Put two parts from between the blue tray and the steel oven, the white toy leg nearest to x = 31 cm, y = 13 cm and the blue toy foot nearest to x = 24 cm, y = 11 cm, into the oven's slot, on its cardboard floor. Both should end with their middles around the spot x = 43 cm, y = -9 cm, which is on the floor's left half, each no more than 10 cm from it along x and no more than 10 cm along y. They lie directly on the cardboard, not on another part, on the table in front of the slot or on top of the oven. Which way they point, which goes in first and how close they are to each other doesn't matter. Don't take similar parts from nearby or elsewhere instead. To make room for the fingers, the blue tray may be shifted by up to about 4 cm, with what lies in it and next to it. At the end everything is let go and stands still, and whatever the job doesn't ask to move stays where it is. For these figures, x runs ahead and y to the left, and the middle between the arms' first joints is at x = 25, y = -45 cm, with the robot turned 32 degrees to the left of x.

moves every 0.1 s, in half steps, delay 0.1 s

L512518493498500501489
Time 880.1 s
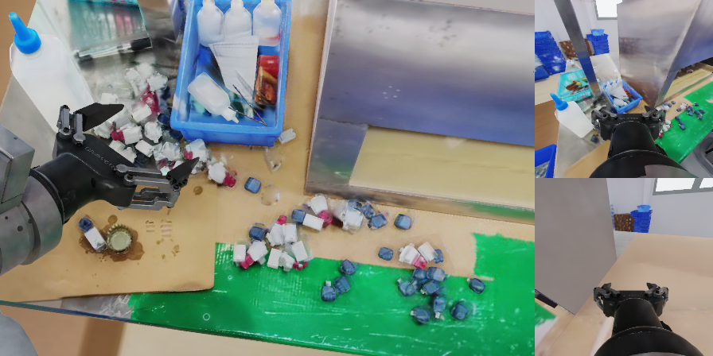C568 R737645320481559579597500523102e713610177 L473646328545559567580506441102e485597201

L523536486495500503489
L537554480493500504473
L542558479492500506479e506486473
L537546482493502504486e500482479
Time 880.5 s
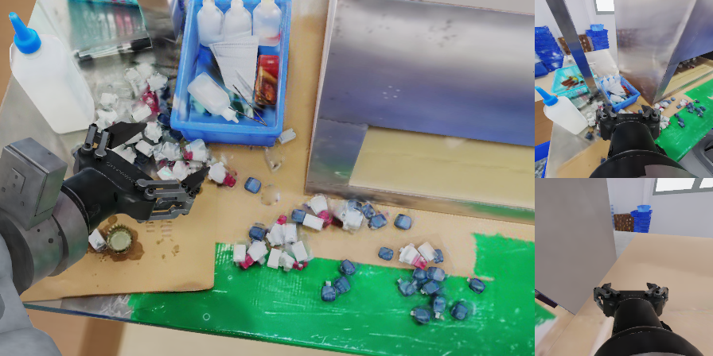C568 R737645320481559579597500523102e713610177 L476652326543562566581506441087e487598198

L537546480493502504478
L535548481493502504481
L537548480493502502486
L519526491
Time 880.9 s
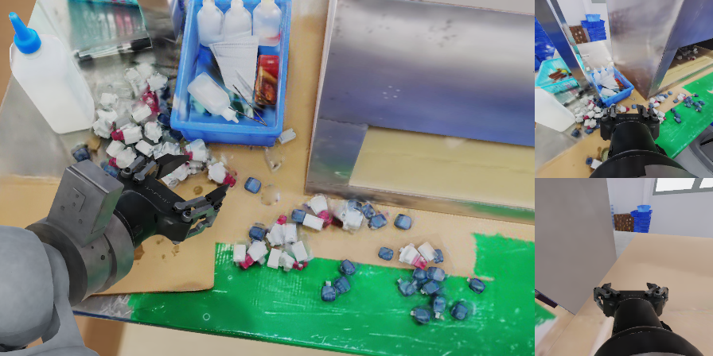C568 R737645320481559579597500523102e713610177 L483662322542566562580506440058e488596194

L517522491496500501481
L515522492495500503481
L520524489496500501486
L516520490
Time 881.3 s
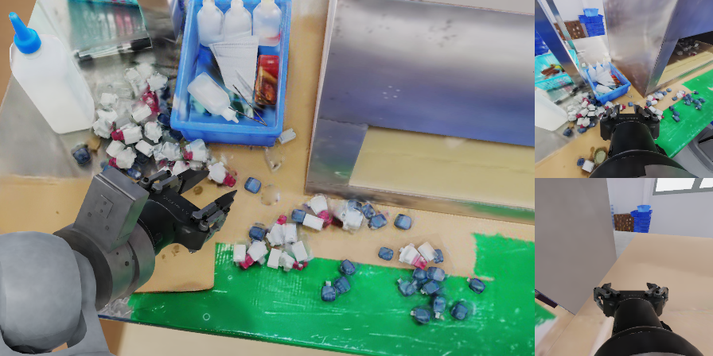C568 R737645320481559579597500523102e713610177 L487668320541569560580505440039e489597193

L512518493498500501500
L510514495
L510512495
L508512494498500501500
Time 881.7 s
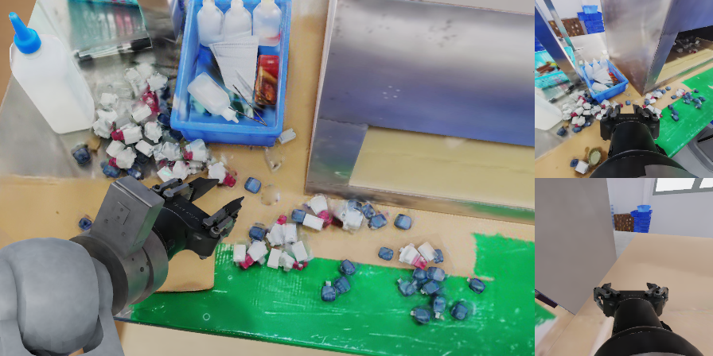C568 R737645320481559579597500523102e713610177 L489671319540570559580505440037e490597192

L510512495
L507510496
L506506495
hold
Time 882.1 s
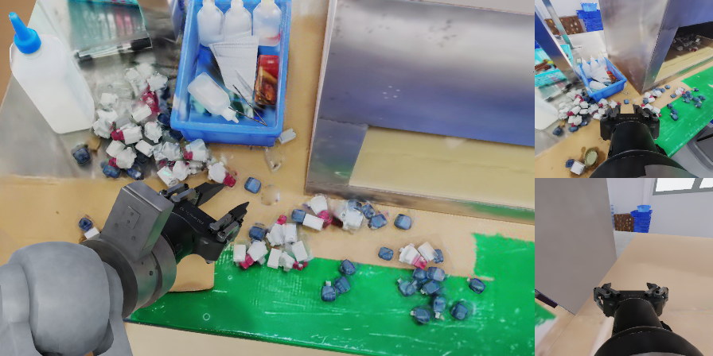C568 R737645320481559579597500523102e713610177 L491673318540570559580505440037e491598192

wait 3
L506514508500496500500
L513526519500492500500
L520530523498490499500
L518524522500492500500
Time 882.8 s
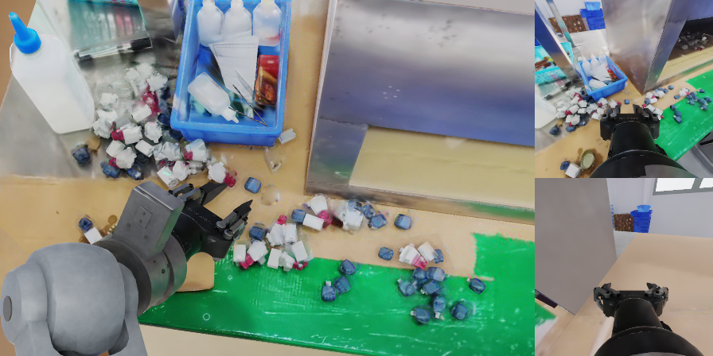C568 R737645320481559579597500523102e713610177 L492677320537571560582505444037e492600192

L515518519
L512516514500496500500
L506510508
L508508507
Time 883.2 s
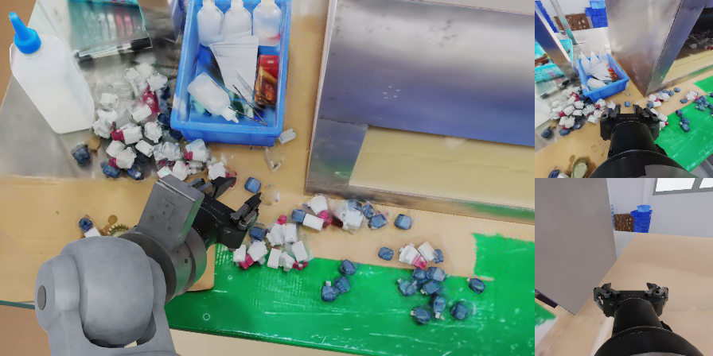C568 R737645320481559579597500523102e713610177 L494680324535571562584505447037e493603193

L506508508
L508510509
L504512507
L505510510
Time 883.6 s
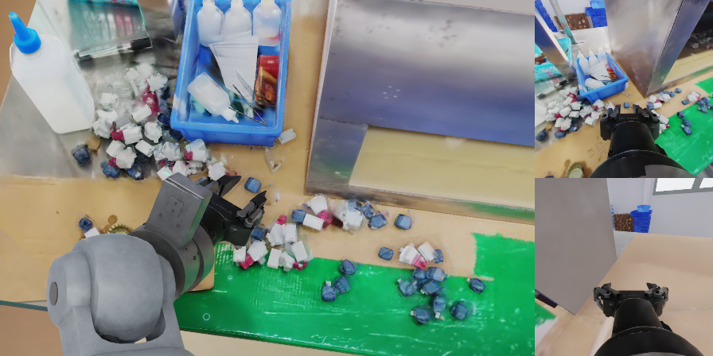C568 R737645320481559579597500523102e713610177 L496682325534571562585505447037e494604194

L502506507
L501502504
hold
hold
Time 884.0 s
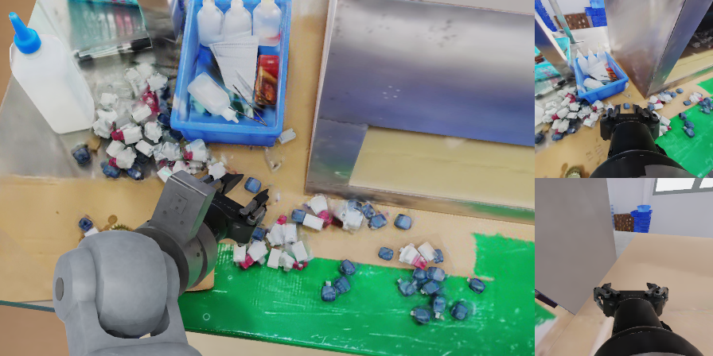C568 R737645320481559579597500523102e713610177 L496683326535571562585505447037e494605195

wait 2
L500500500500500500464
L500500500500500500464
L500500500500500500475
L500500500500500500487
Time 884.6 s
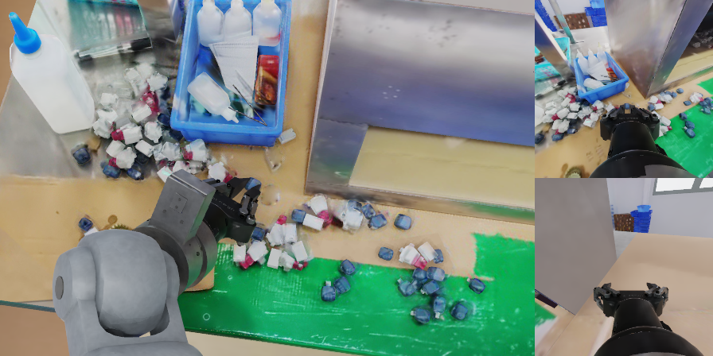C568 R737645320481559579597500523102e713610177 L496683326535571562585505447014e494604195

L500500500500500500487
L500500500500500500487
L494482492
L490462484
L509440476
L535430467
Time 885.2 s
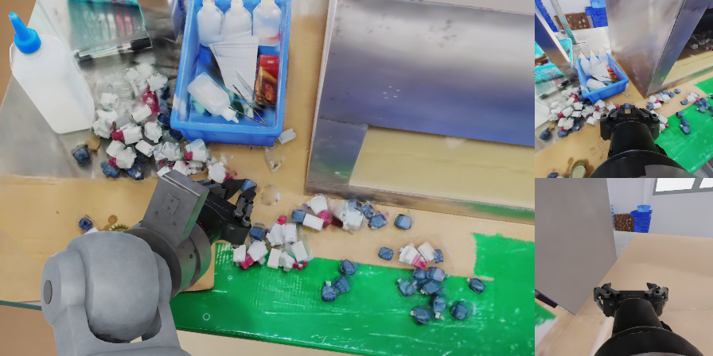C568 R737645320481559579597500523102e713610177 L495678324534571561585505447014e494603193

L559444470502500499490
L570462477
L571474479502498499490
L573476480
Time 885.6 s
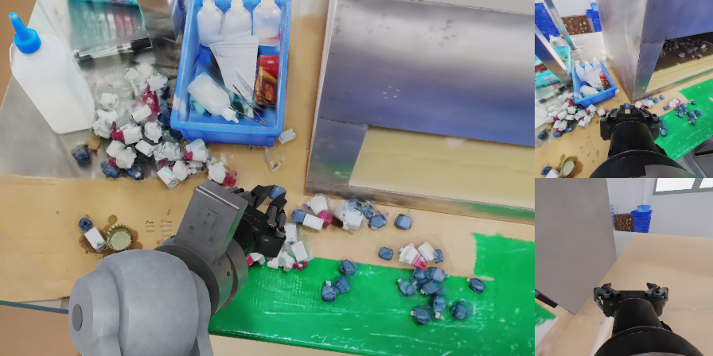C568 R737645320481559579597500523102e713610177 L505670318533571562586505449014e499600184

L575476481
L574476483e519484470
L574480489501500498490e515486477
L579484494
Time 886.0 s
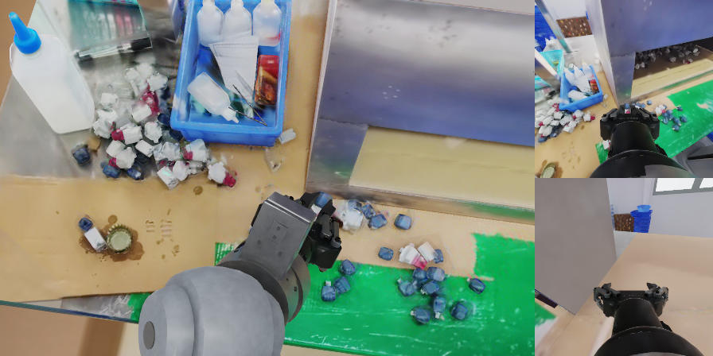C568 R737645320481559579597500523102e713610177 L518666315533571563586505450014e504599178

L580484499
L577486506502500499490
L578490513
L577492515e493506510
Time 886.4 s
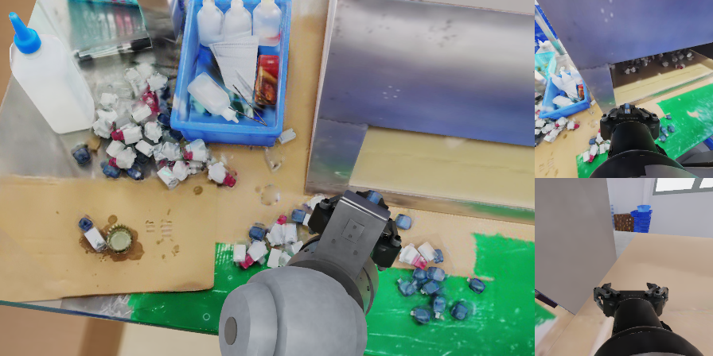C568 R737645320481559579597500523102e713610177 L533664315532570563587505450014e507600177

L576492519e484508518
L578496519500500500490
L577496521
L577494521e459504540
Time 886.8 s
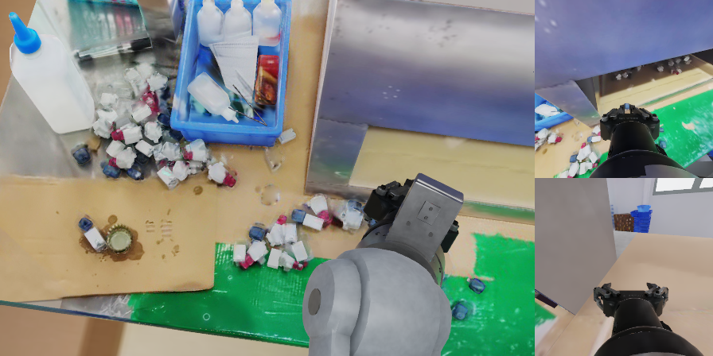C568 R737645320481559579597500523102e713610177 L547664319532571563587505451014e505603181

L575494520e408472562
L571500513
L546500506
L537504509
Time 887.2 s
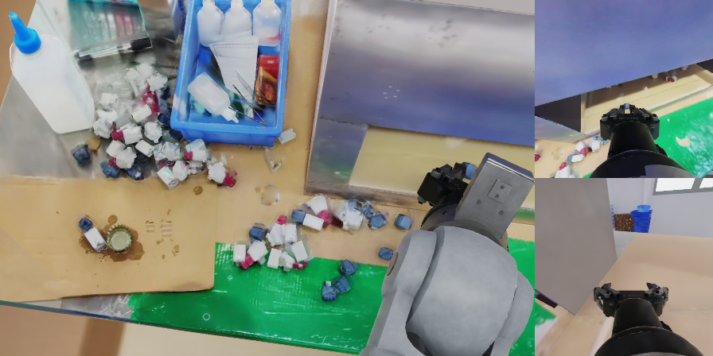C568 R737645320481559579597500523102e713610177 L560664323532570564587505451014e493602192

L536508511501498498490
L536510511
L529510507e483506537
L521506506e478498537
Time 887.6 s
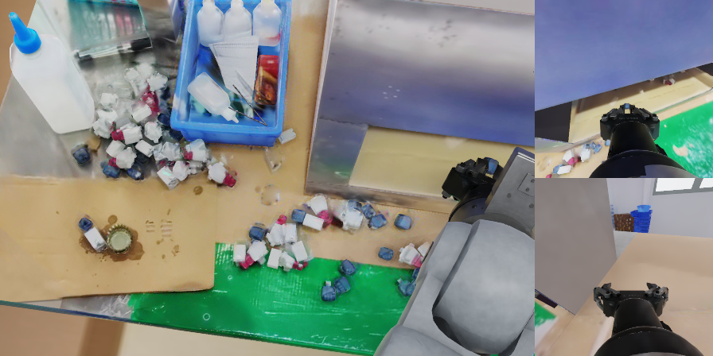C568 R737645320481559579597500523102e713610177 L566665325532570564588505452014e490603199

L513508504
L509512505
L503514505e474484530
L503512505e466474538
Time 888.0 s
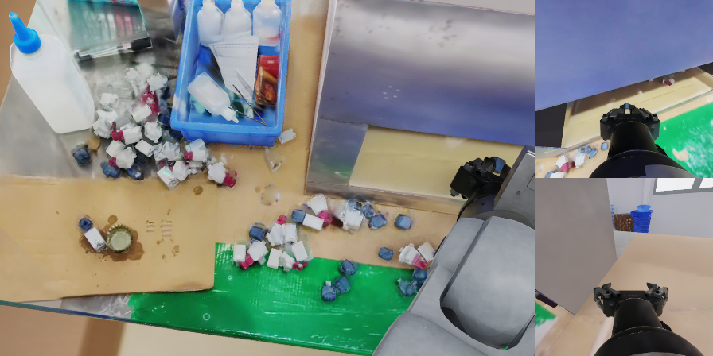C568 R737645320481559579597500523102e713610177 L569667326532570564588504452014e487603204

L503514503
L504514501
L501506502500500500519e484486520
L501502502500500500519e484486518
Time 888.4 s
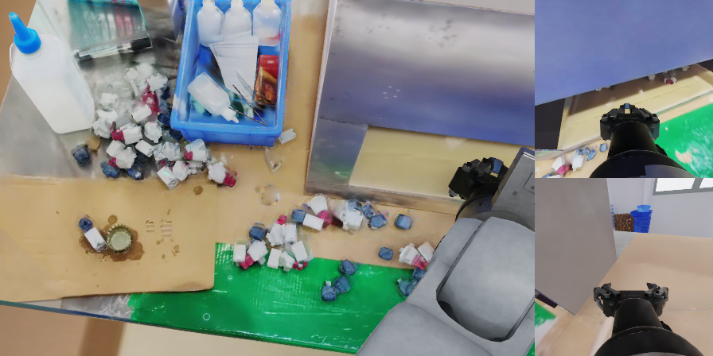C568 R737645320481559579597500523102e713610177 L569670327532570564588504452015e483601209

L502500501500500500516
L502500499501500498505
hold
hold
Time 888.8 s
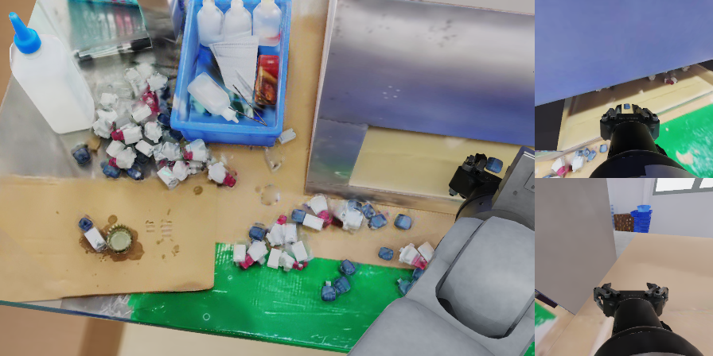C568 R737645320481559579597500523102e713610177 L569670327532569564587505452032e481599211

hold
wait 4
L493482489
L485462479
L469462470499506502500e452406500
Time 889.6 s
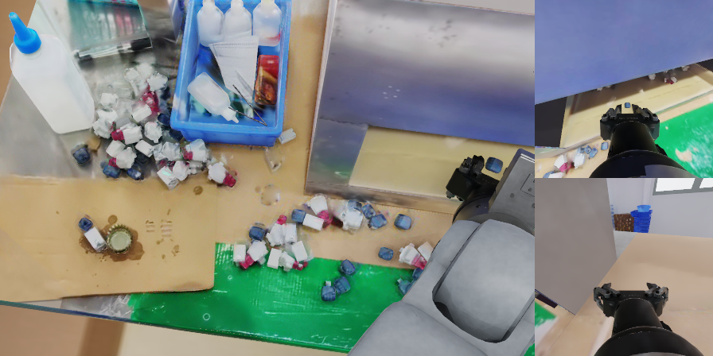C568 R737645320481559579597500523102e713610177 L568668326532570564588505452032e480595210

L450474466501510504500e445378502
L442486470500510506500
L440494470498510506500
L435496474500512506500
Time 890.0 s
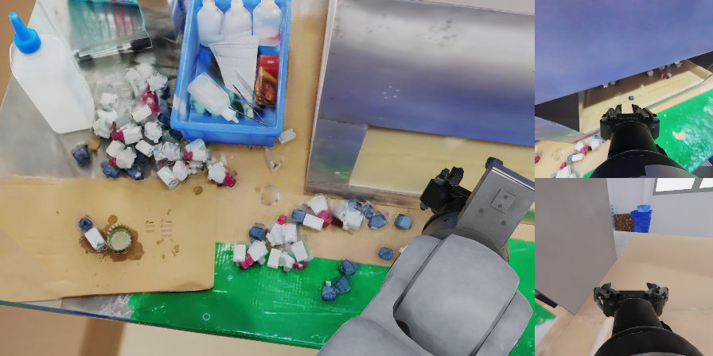C568 R737645320481559579597500523102e713610177 L560664320534570563585506447032e473578208

L426502474500512508500e501428463
L423506477500512508500e503436468
L423506479499514510500
L420506480499514510500
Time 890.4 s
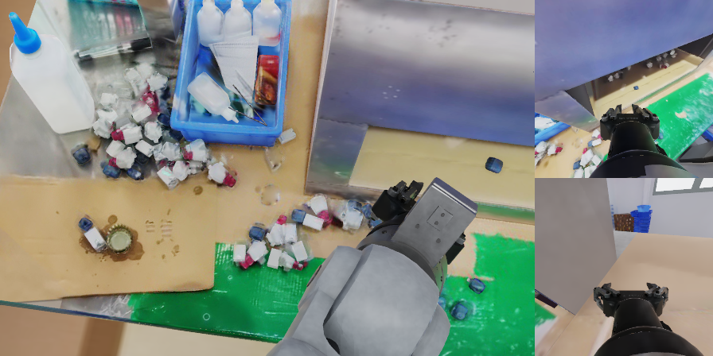C568 R737645320481559579597500523102e713610177 L546663314537572558578510438032e474564200

L451502489500508506500
L448506493500510508500e513502477
L440504490500518508500e513504477
L418506494501518511500
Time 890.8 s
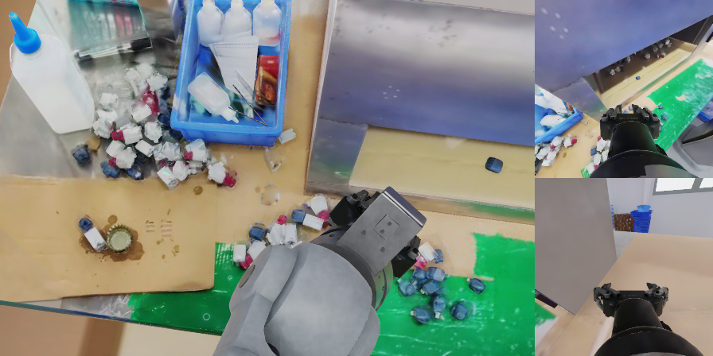C568 R737645320481559579597500523102e713610177 L535664311540574554570514430032e475560196

L418508494498520512500
L420512495498524514500e499506504
L431508500500520513500e502520501
L431506513500520513500
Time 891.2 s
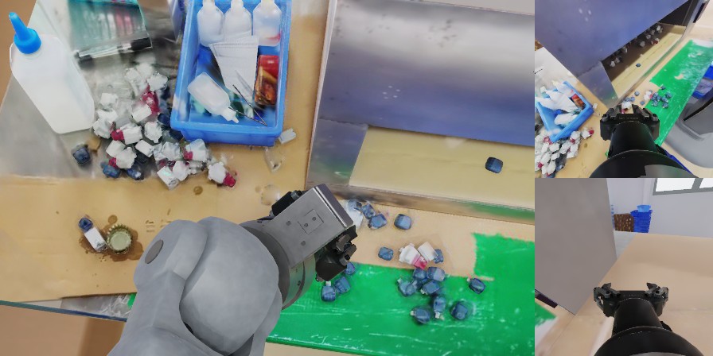C568 R737645320481559579597500523102e713610177 L521665309542578547556519419032e475559196

L430504517500528515500
L437500537499532516500e474512559
L448500549499532518500e473518569
L471490571501532517500
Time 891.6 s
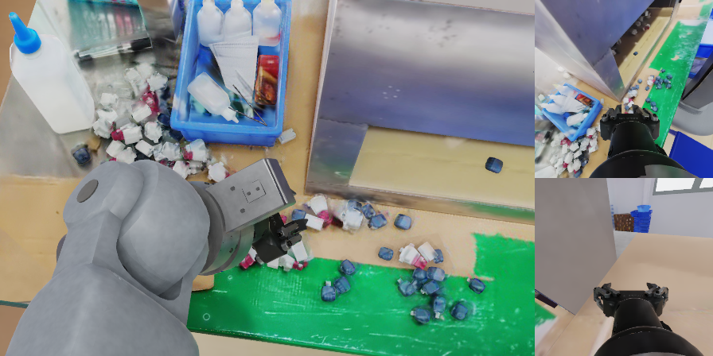C568 R737645320481559579597500523102e713610177 L509666313542583537535523409032e472560204

L482490574500530515500
L490492553501520511500
L489492549501518511500
L494494548499520510500
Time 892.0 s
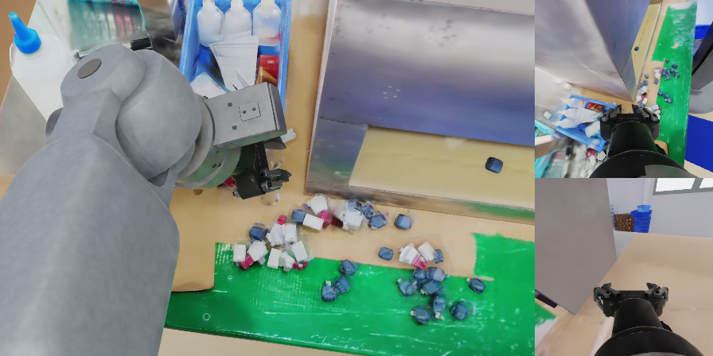C568 R737645320481559579597500523102e713610177 L506665324540587529515525404032e467561221

L495488557501520511500
L493496531500510506500
L494496525499508504500
L494498525499510504500
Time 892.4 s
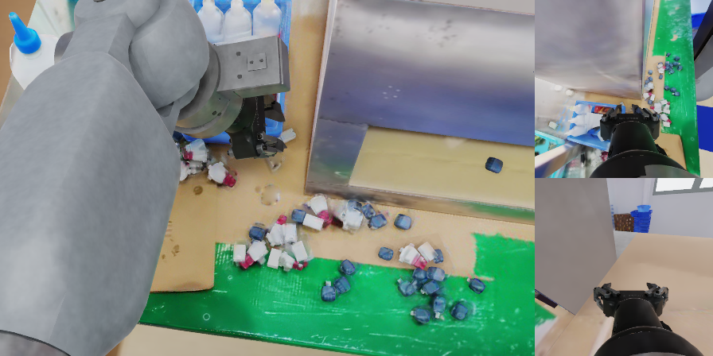C568 R737645320481559579597500523102e713610177 L506664332538589524502525403032e465559232

L498496529501510504500
L496496522501508504500
L497496518501506504500
L497496516501506504500
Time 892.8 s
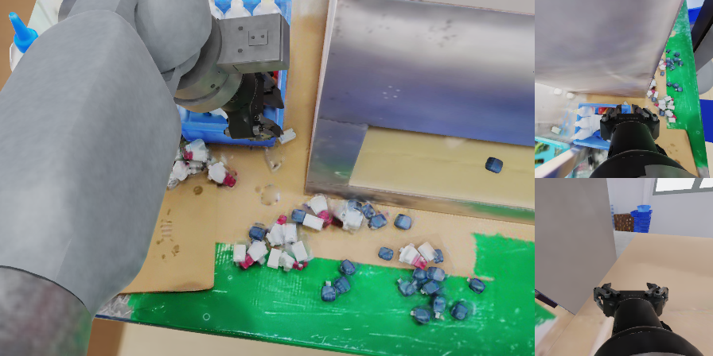C568 R737645320481559579597500523102e713610177 L505663337537590521495525403032e465558238

L498498514
L499496516499504502500
L499496516499506502500
L501496511
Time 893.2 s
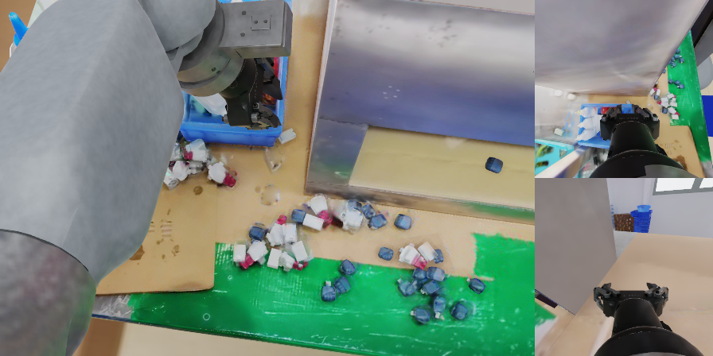C568 R737645320481559579597500523102e713610177 L505663339536591520491525404032e465558242

L499498504
hold
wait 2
L506514502
L511530499
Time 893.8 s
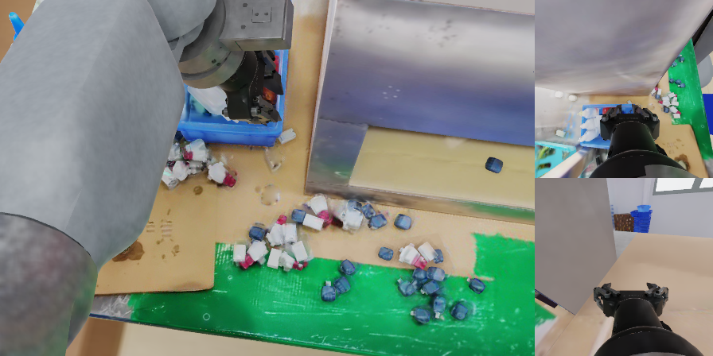C568 R737645320481559579597500523102e713610177 L505663341536591520490525404032e465557244

L514544496
L511544497
L507534498
L488520498
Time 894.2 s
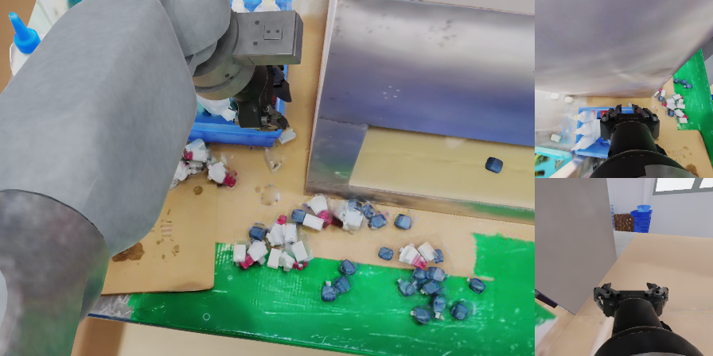C568 R737645320481559579597500523102e713610177 L508669341536591520489525404032e466557247

L479510502
L476506503
L485504500
L488504498
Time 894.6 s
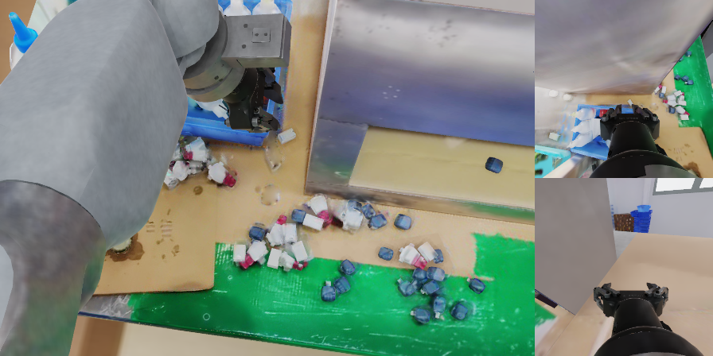C568 R737645320481559579597500523102e713610177 L505671342536591520489525404032e466556249

L487504500
L485504502
L484504499
L485504500
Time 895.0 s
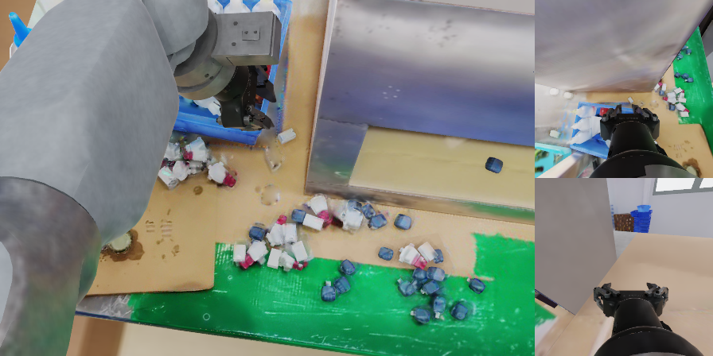C568 R737645320481559579597500523102e713610177 L503671343536591520489525404032e466556249

L490504499
L494504498
L497504497
L497504497
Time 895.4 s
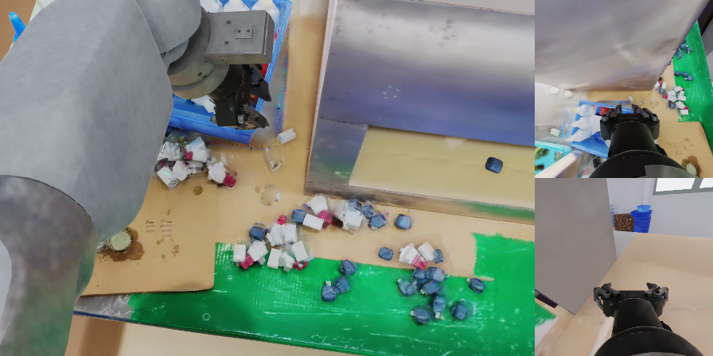C568 R737645320481559579597500523102e713610177 L501671343536591520489525404032e466556249

L499504498
hold
hold
hold
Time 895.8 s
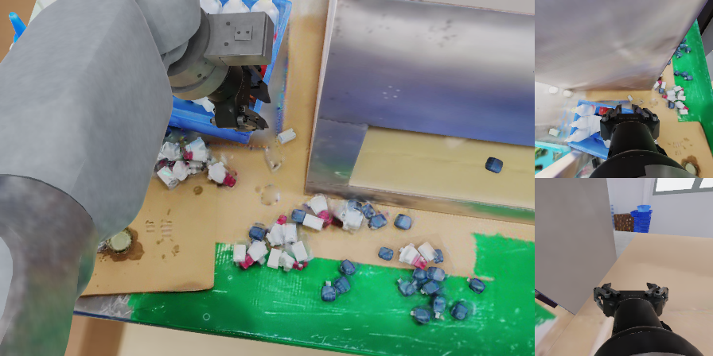C568 R737645320481559579597500523102e713610177 L501671342536591519489525404032e466556250

hold
L511512497
L523524492
L531532488
L529528492
L525524495
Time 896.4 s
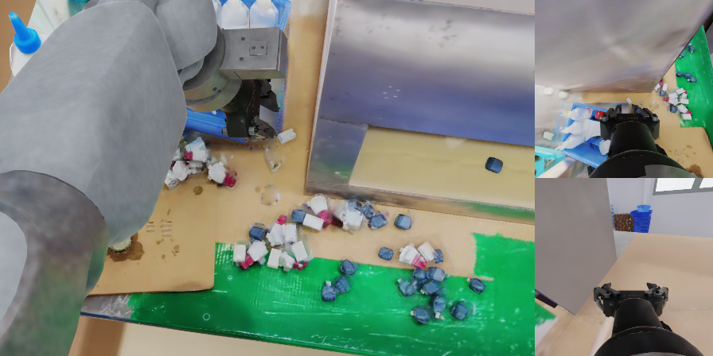C568 R737645320481559579597500523102e713610177 L504676341536591520490525404032e466556251

L520518496
L514510496
L509510498
L508512500
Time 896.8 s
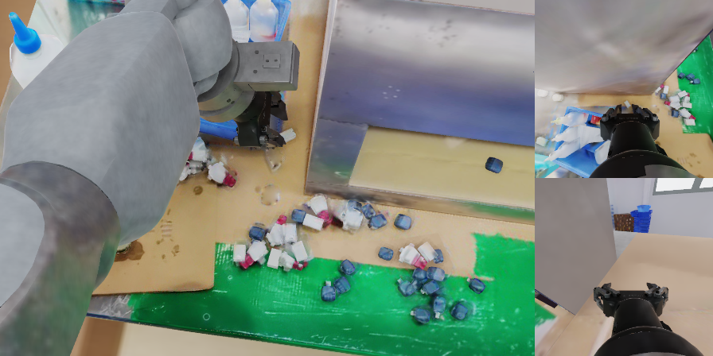C568 R737645320481559579597500523102e713610177 L507680341536591520490525404032e467556254

L504512499
L504510499
L504512501
L504510501
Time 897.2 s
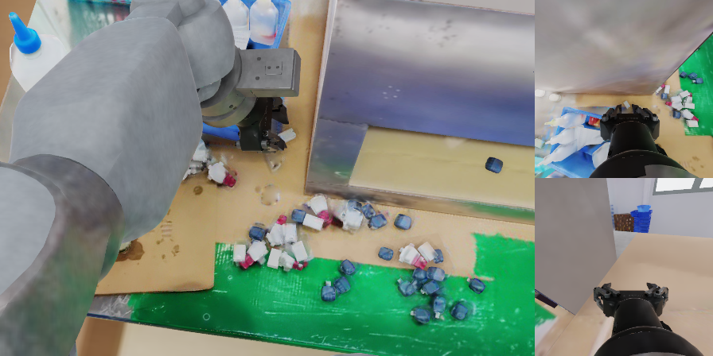C568 R737645320481559579597500523102e713610177 L507683340536591520490525404032e467556255

L504504501
hold
hold
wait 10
L503500497500500500468
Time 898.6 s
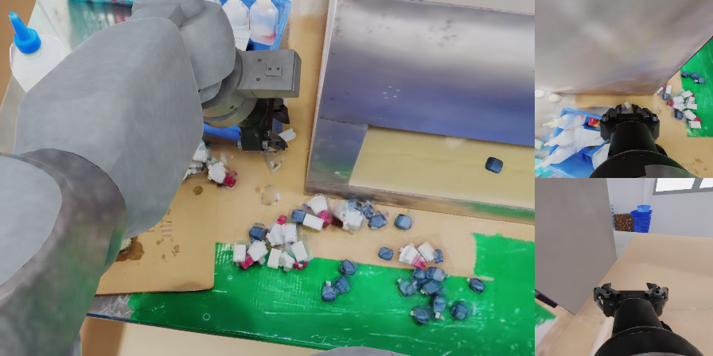C568 R737645320481559579597500523102e713610177 L508683341536591520490525404032e467556256

L503500497500500500468
L502500499500500500479
L499498502500500500494
L499498502500500500494
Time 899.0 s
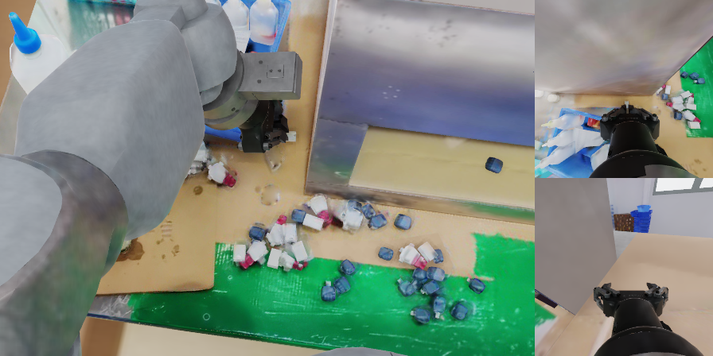C568 R737645320481559579597500523102e713610177 L508684340536591520490525404007e467556256

L499498502500500500494
L501498502
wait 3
L500476500
L500452500
L497442480502486492494
L498444458502474486494
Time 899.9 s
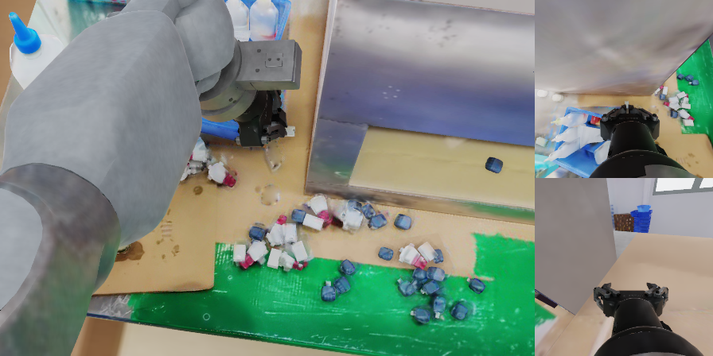C568 R737645320481559579597500523102e713610177 L507677340536591520492525403007e466556250

L492464435501468484494
L499474439503466484494
L501482435501464484494
L506482437501466484494e520524385
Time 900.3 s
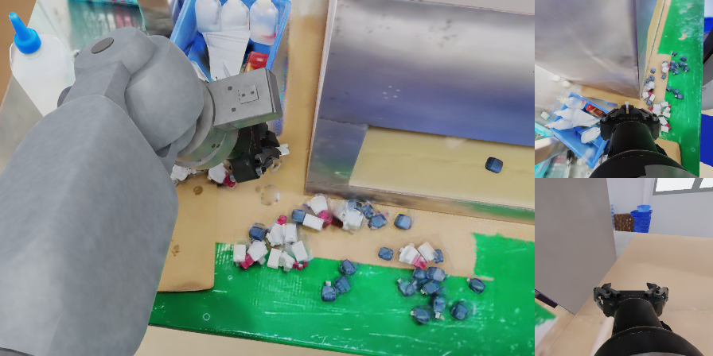C568 R737645320481559579597500523102e713610177 L505670329539587530518525405007e466559227

L517484443501466484494e526526391
L533484447501466482494
L556486460501468484494
L570488469500470485494
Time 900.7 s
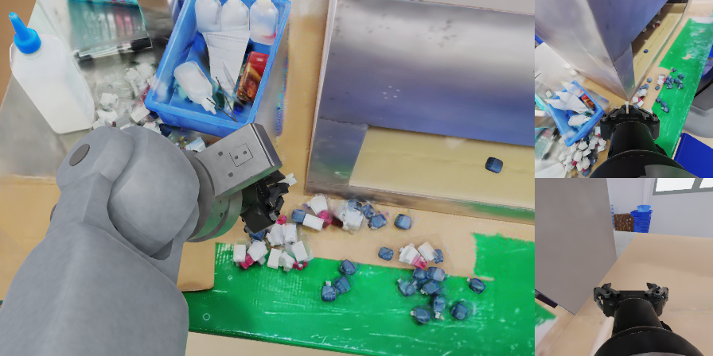C568 R737645320481559579597500523102e713610177 L507667318540582541544522413007e471563207

L565490478502480488494
L566492482501482490494
L570492488501480490494
L584490483500480487494
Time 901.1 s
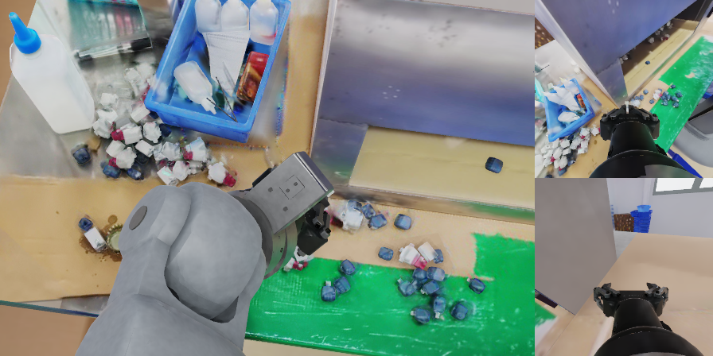C568 R737645320481559579597500523102e713610177 L519665315538579548561518423007e475565197

L555494489500488492494
L555494498500488492494
L563494506501480490494
L583490502502478488494
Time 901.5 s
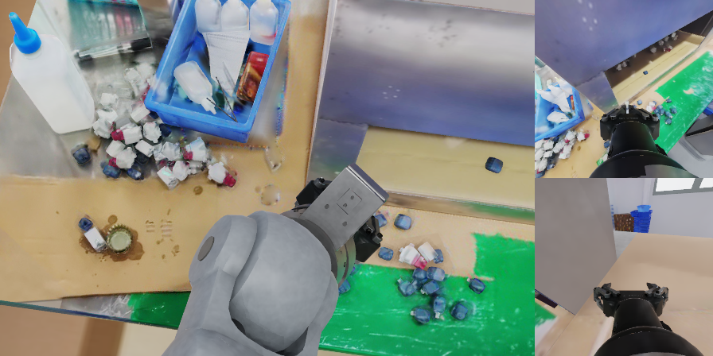C568 R737645320481559579597500523102e713610177 L530664314536577553571514431007e478569193

L556492500500488492494
L554494514500490492494
L555496531500484492494e487530536
L574492533501484490494e483534549
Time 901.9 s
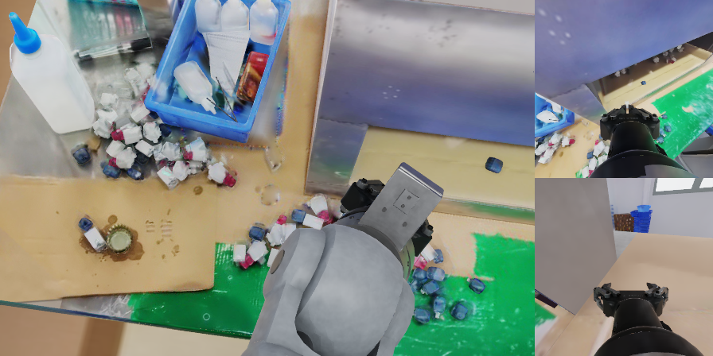C568 R737645320481559579597500523102e713610177 L541663317534574558580510440007e480576193

L549496519499490496494
L540502518499492496494
L536506525501492496494e480514553
L539504524502494494494e473502561
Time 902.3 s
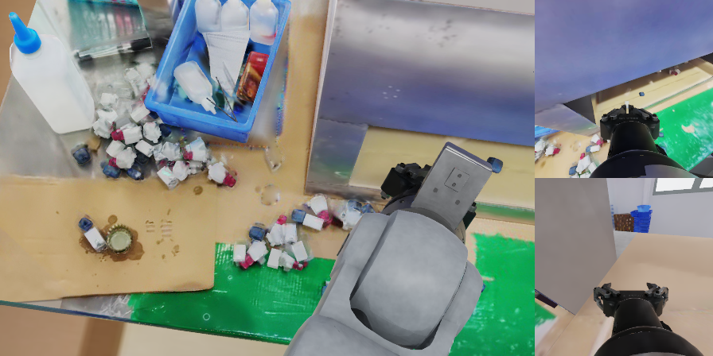C568 R737645320481559579597500523102e713610177 L550663323532573561585507448007e478582201

L530506517501494496494
L521506515499494498494
L513504506e479482542
L505508506e473464548
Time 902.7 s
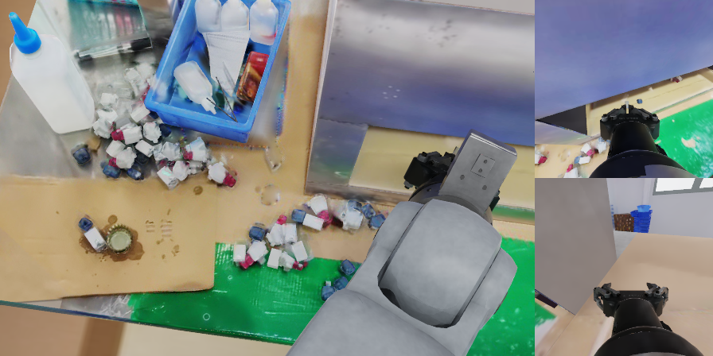C568 R737645320481559579597500523102e713610177 L556663327531572562587505452007e475584209

L502518501
L502520501
L501516502e486482533
L501514504e484474539
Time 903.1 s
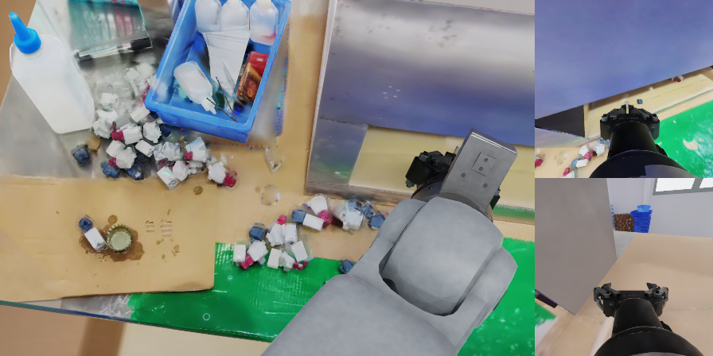C568 R737645320481559579597500523102e713610177 L556666327531572562587504451007e471580216

L502516501
L502512499
L500506500
Le495490509
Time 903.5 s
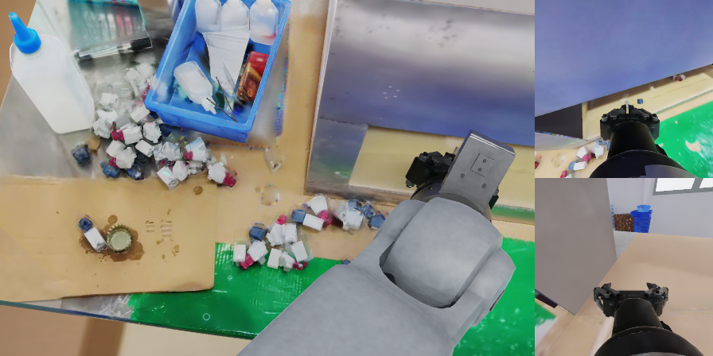C568 R737645320481559579597500523102e713610177 L557668328531572562587505451008e469578221

Le495490509
hold
hold
hold
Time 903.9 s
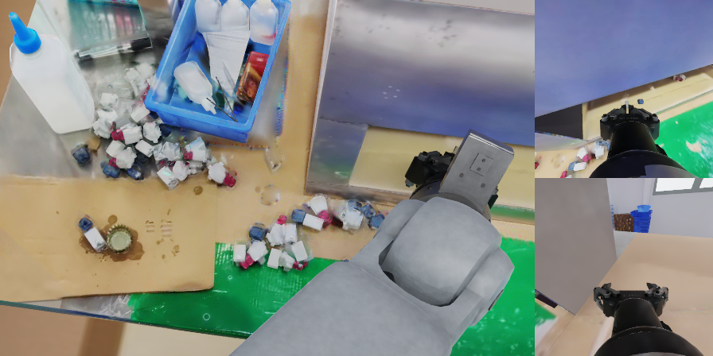C568 R737645320481559579597500523102e713610177 L557668328531572562587505451008e469577222

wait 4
L500500500500500500526
L500500500500500500526
L500500500500500500521
L500500500500500500506
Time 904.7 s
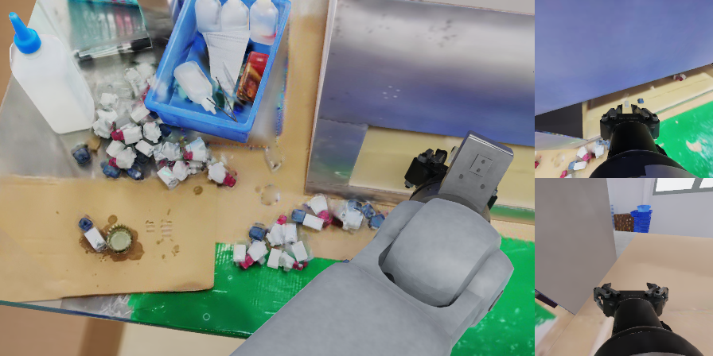C568 R737645320481559579597500523102e713610177 L557668328531572562587505451026e469576222

hold
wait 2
L495482488
L488464478
L481442459501500498516
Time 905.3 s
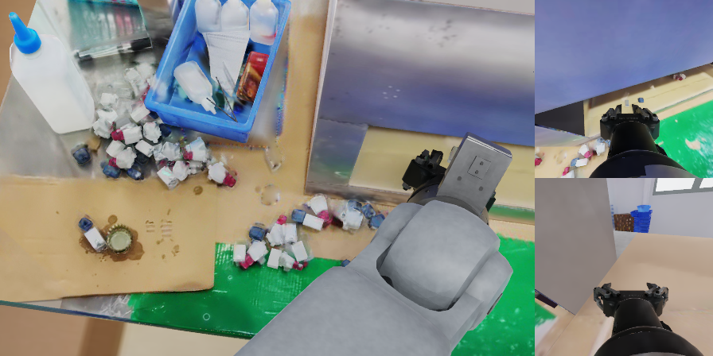C568 R737645320481559579597500523102e713610177 L555667326530572562587505452031e469574218

L472430448502500499516e520440397
L470434439502500501534e528428393
L472438441502502501526
L483462466500500500517
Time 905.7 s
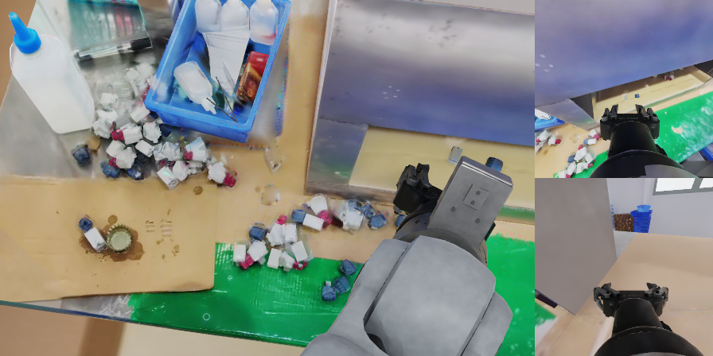C568 R737645320481559579597500523102e713610177 L550655315531572562587504451059e473564201

L494484492501500502505
L502496501
hold
hold
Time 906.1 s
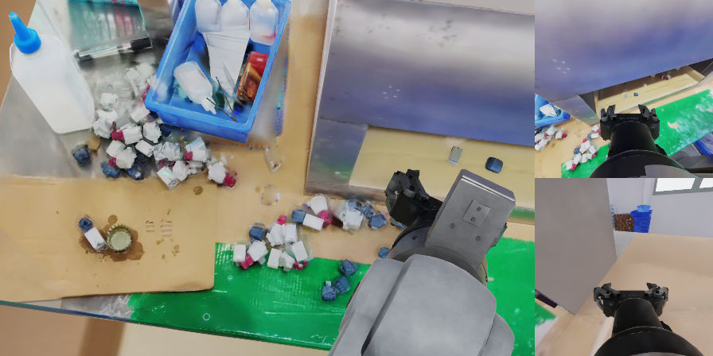C568 R737645320481559579597500523102e713610177 L548652313531572562587505452070e476560194

hold
hold
hold
hold
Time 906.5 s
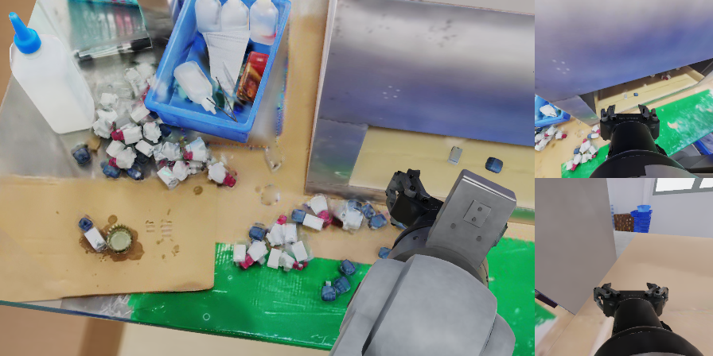C568 R737645320481559579597500523102e713610177 L548652313531572562587505451070e476560194

hold
hold
hold
hold
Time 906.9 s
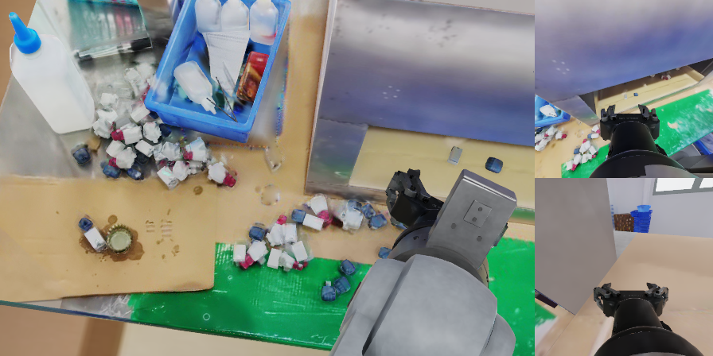C568 R737645320481559579597500523102e713610177 L548652313531572562587505451070e476560194

hold
hold
hold
hold
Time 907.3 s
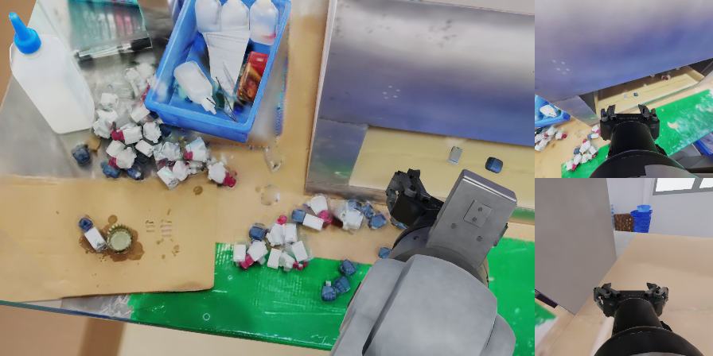C568 R737645320481559579597500523102e713610177 L548652313531572562587505451070e476560194

done
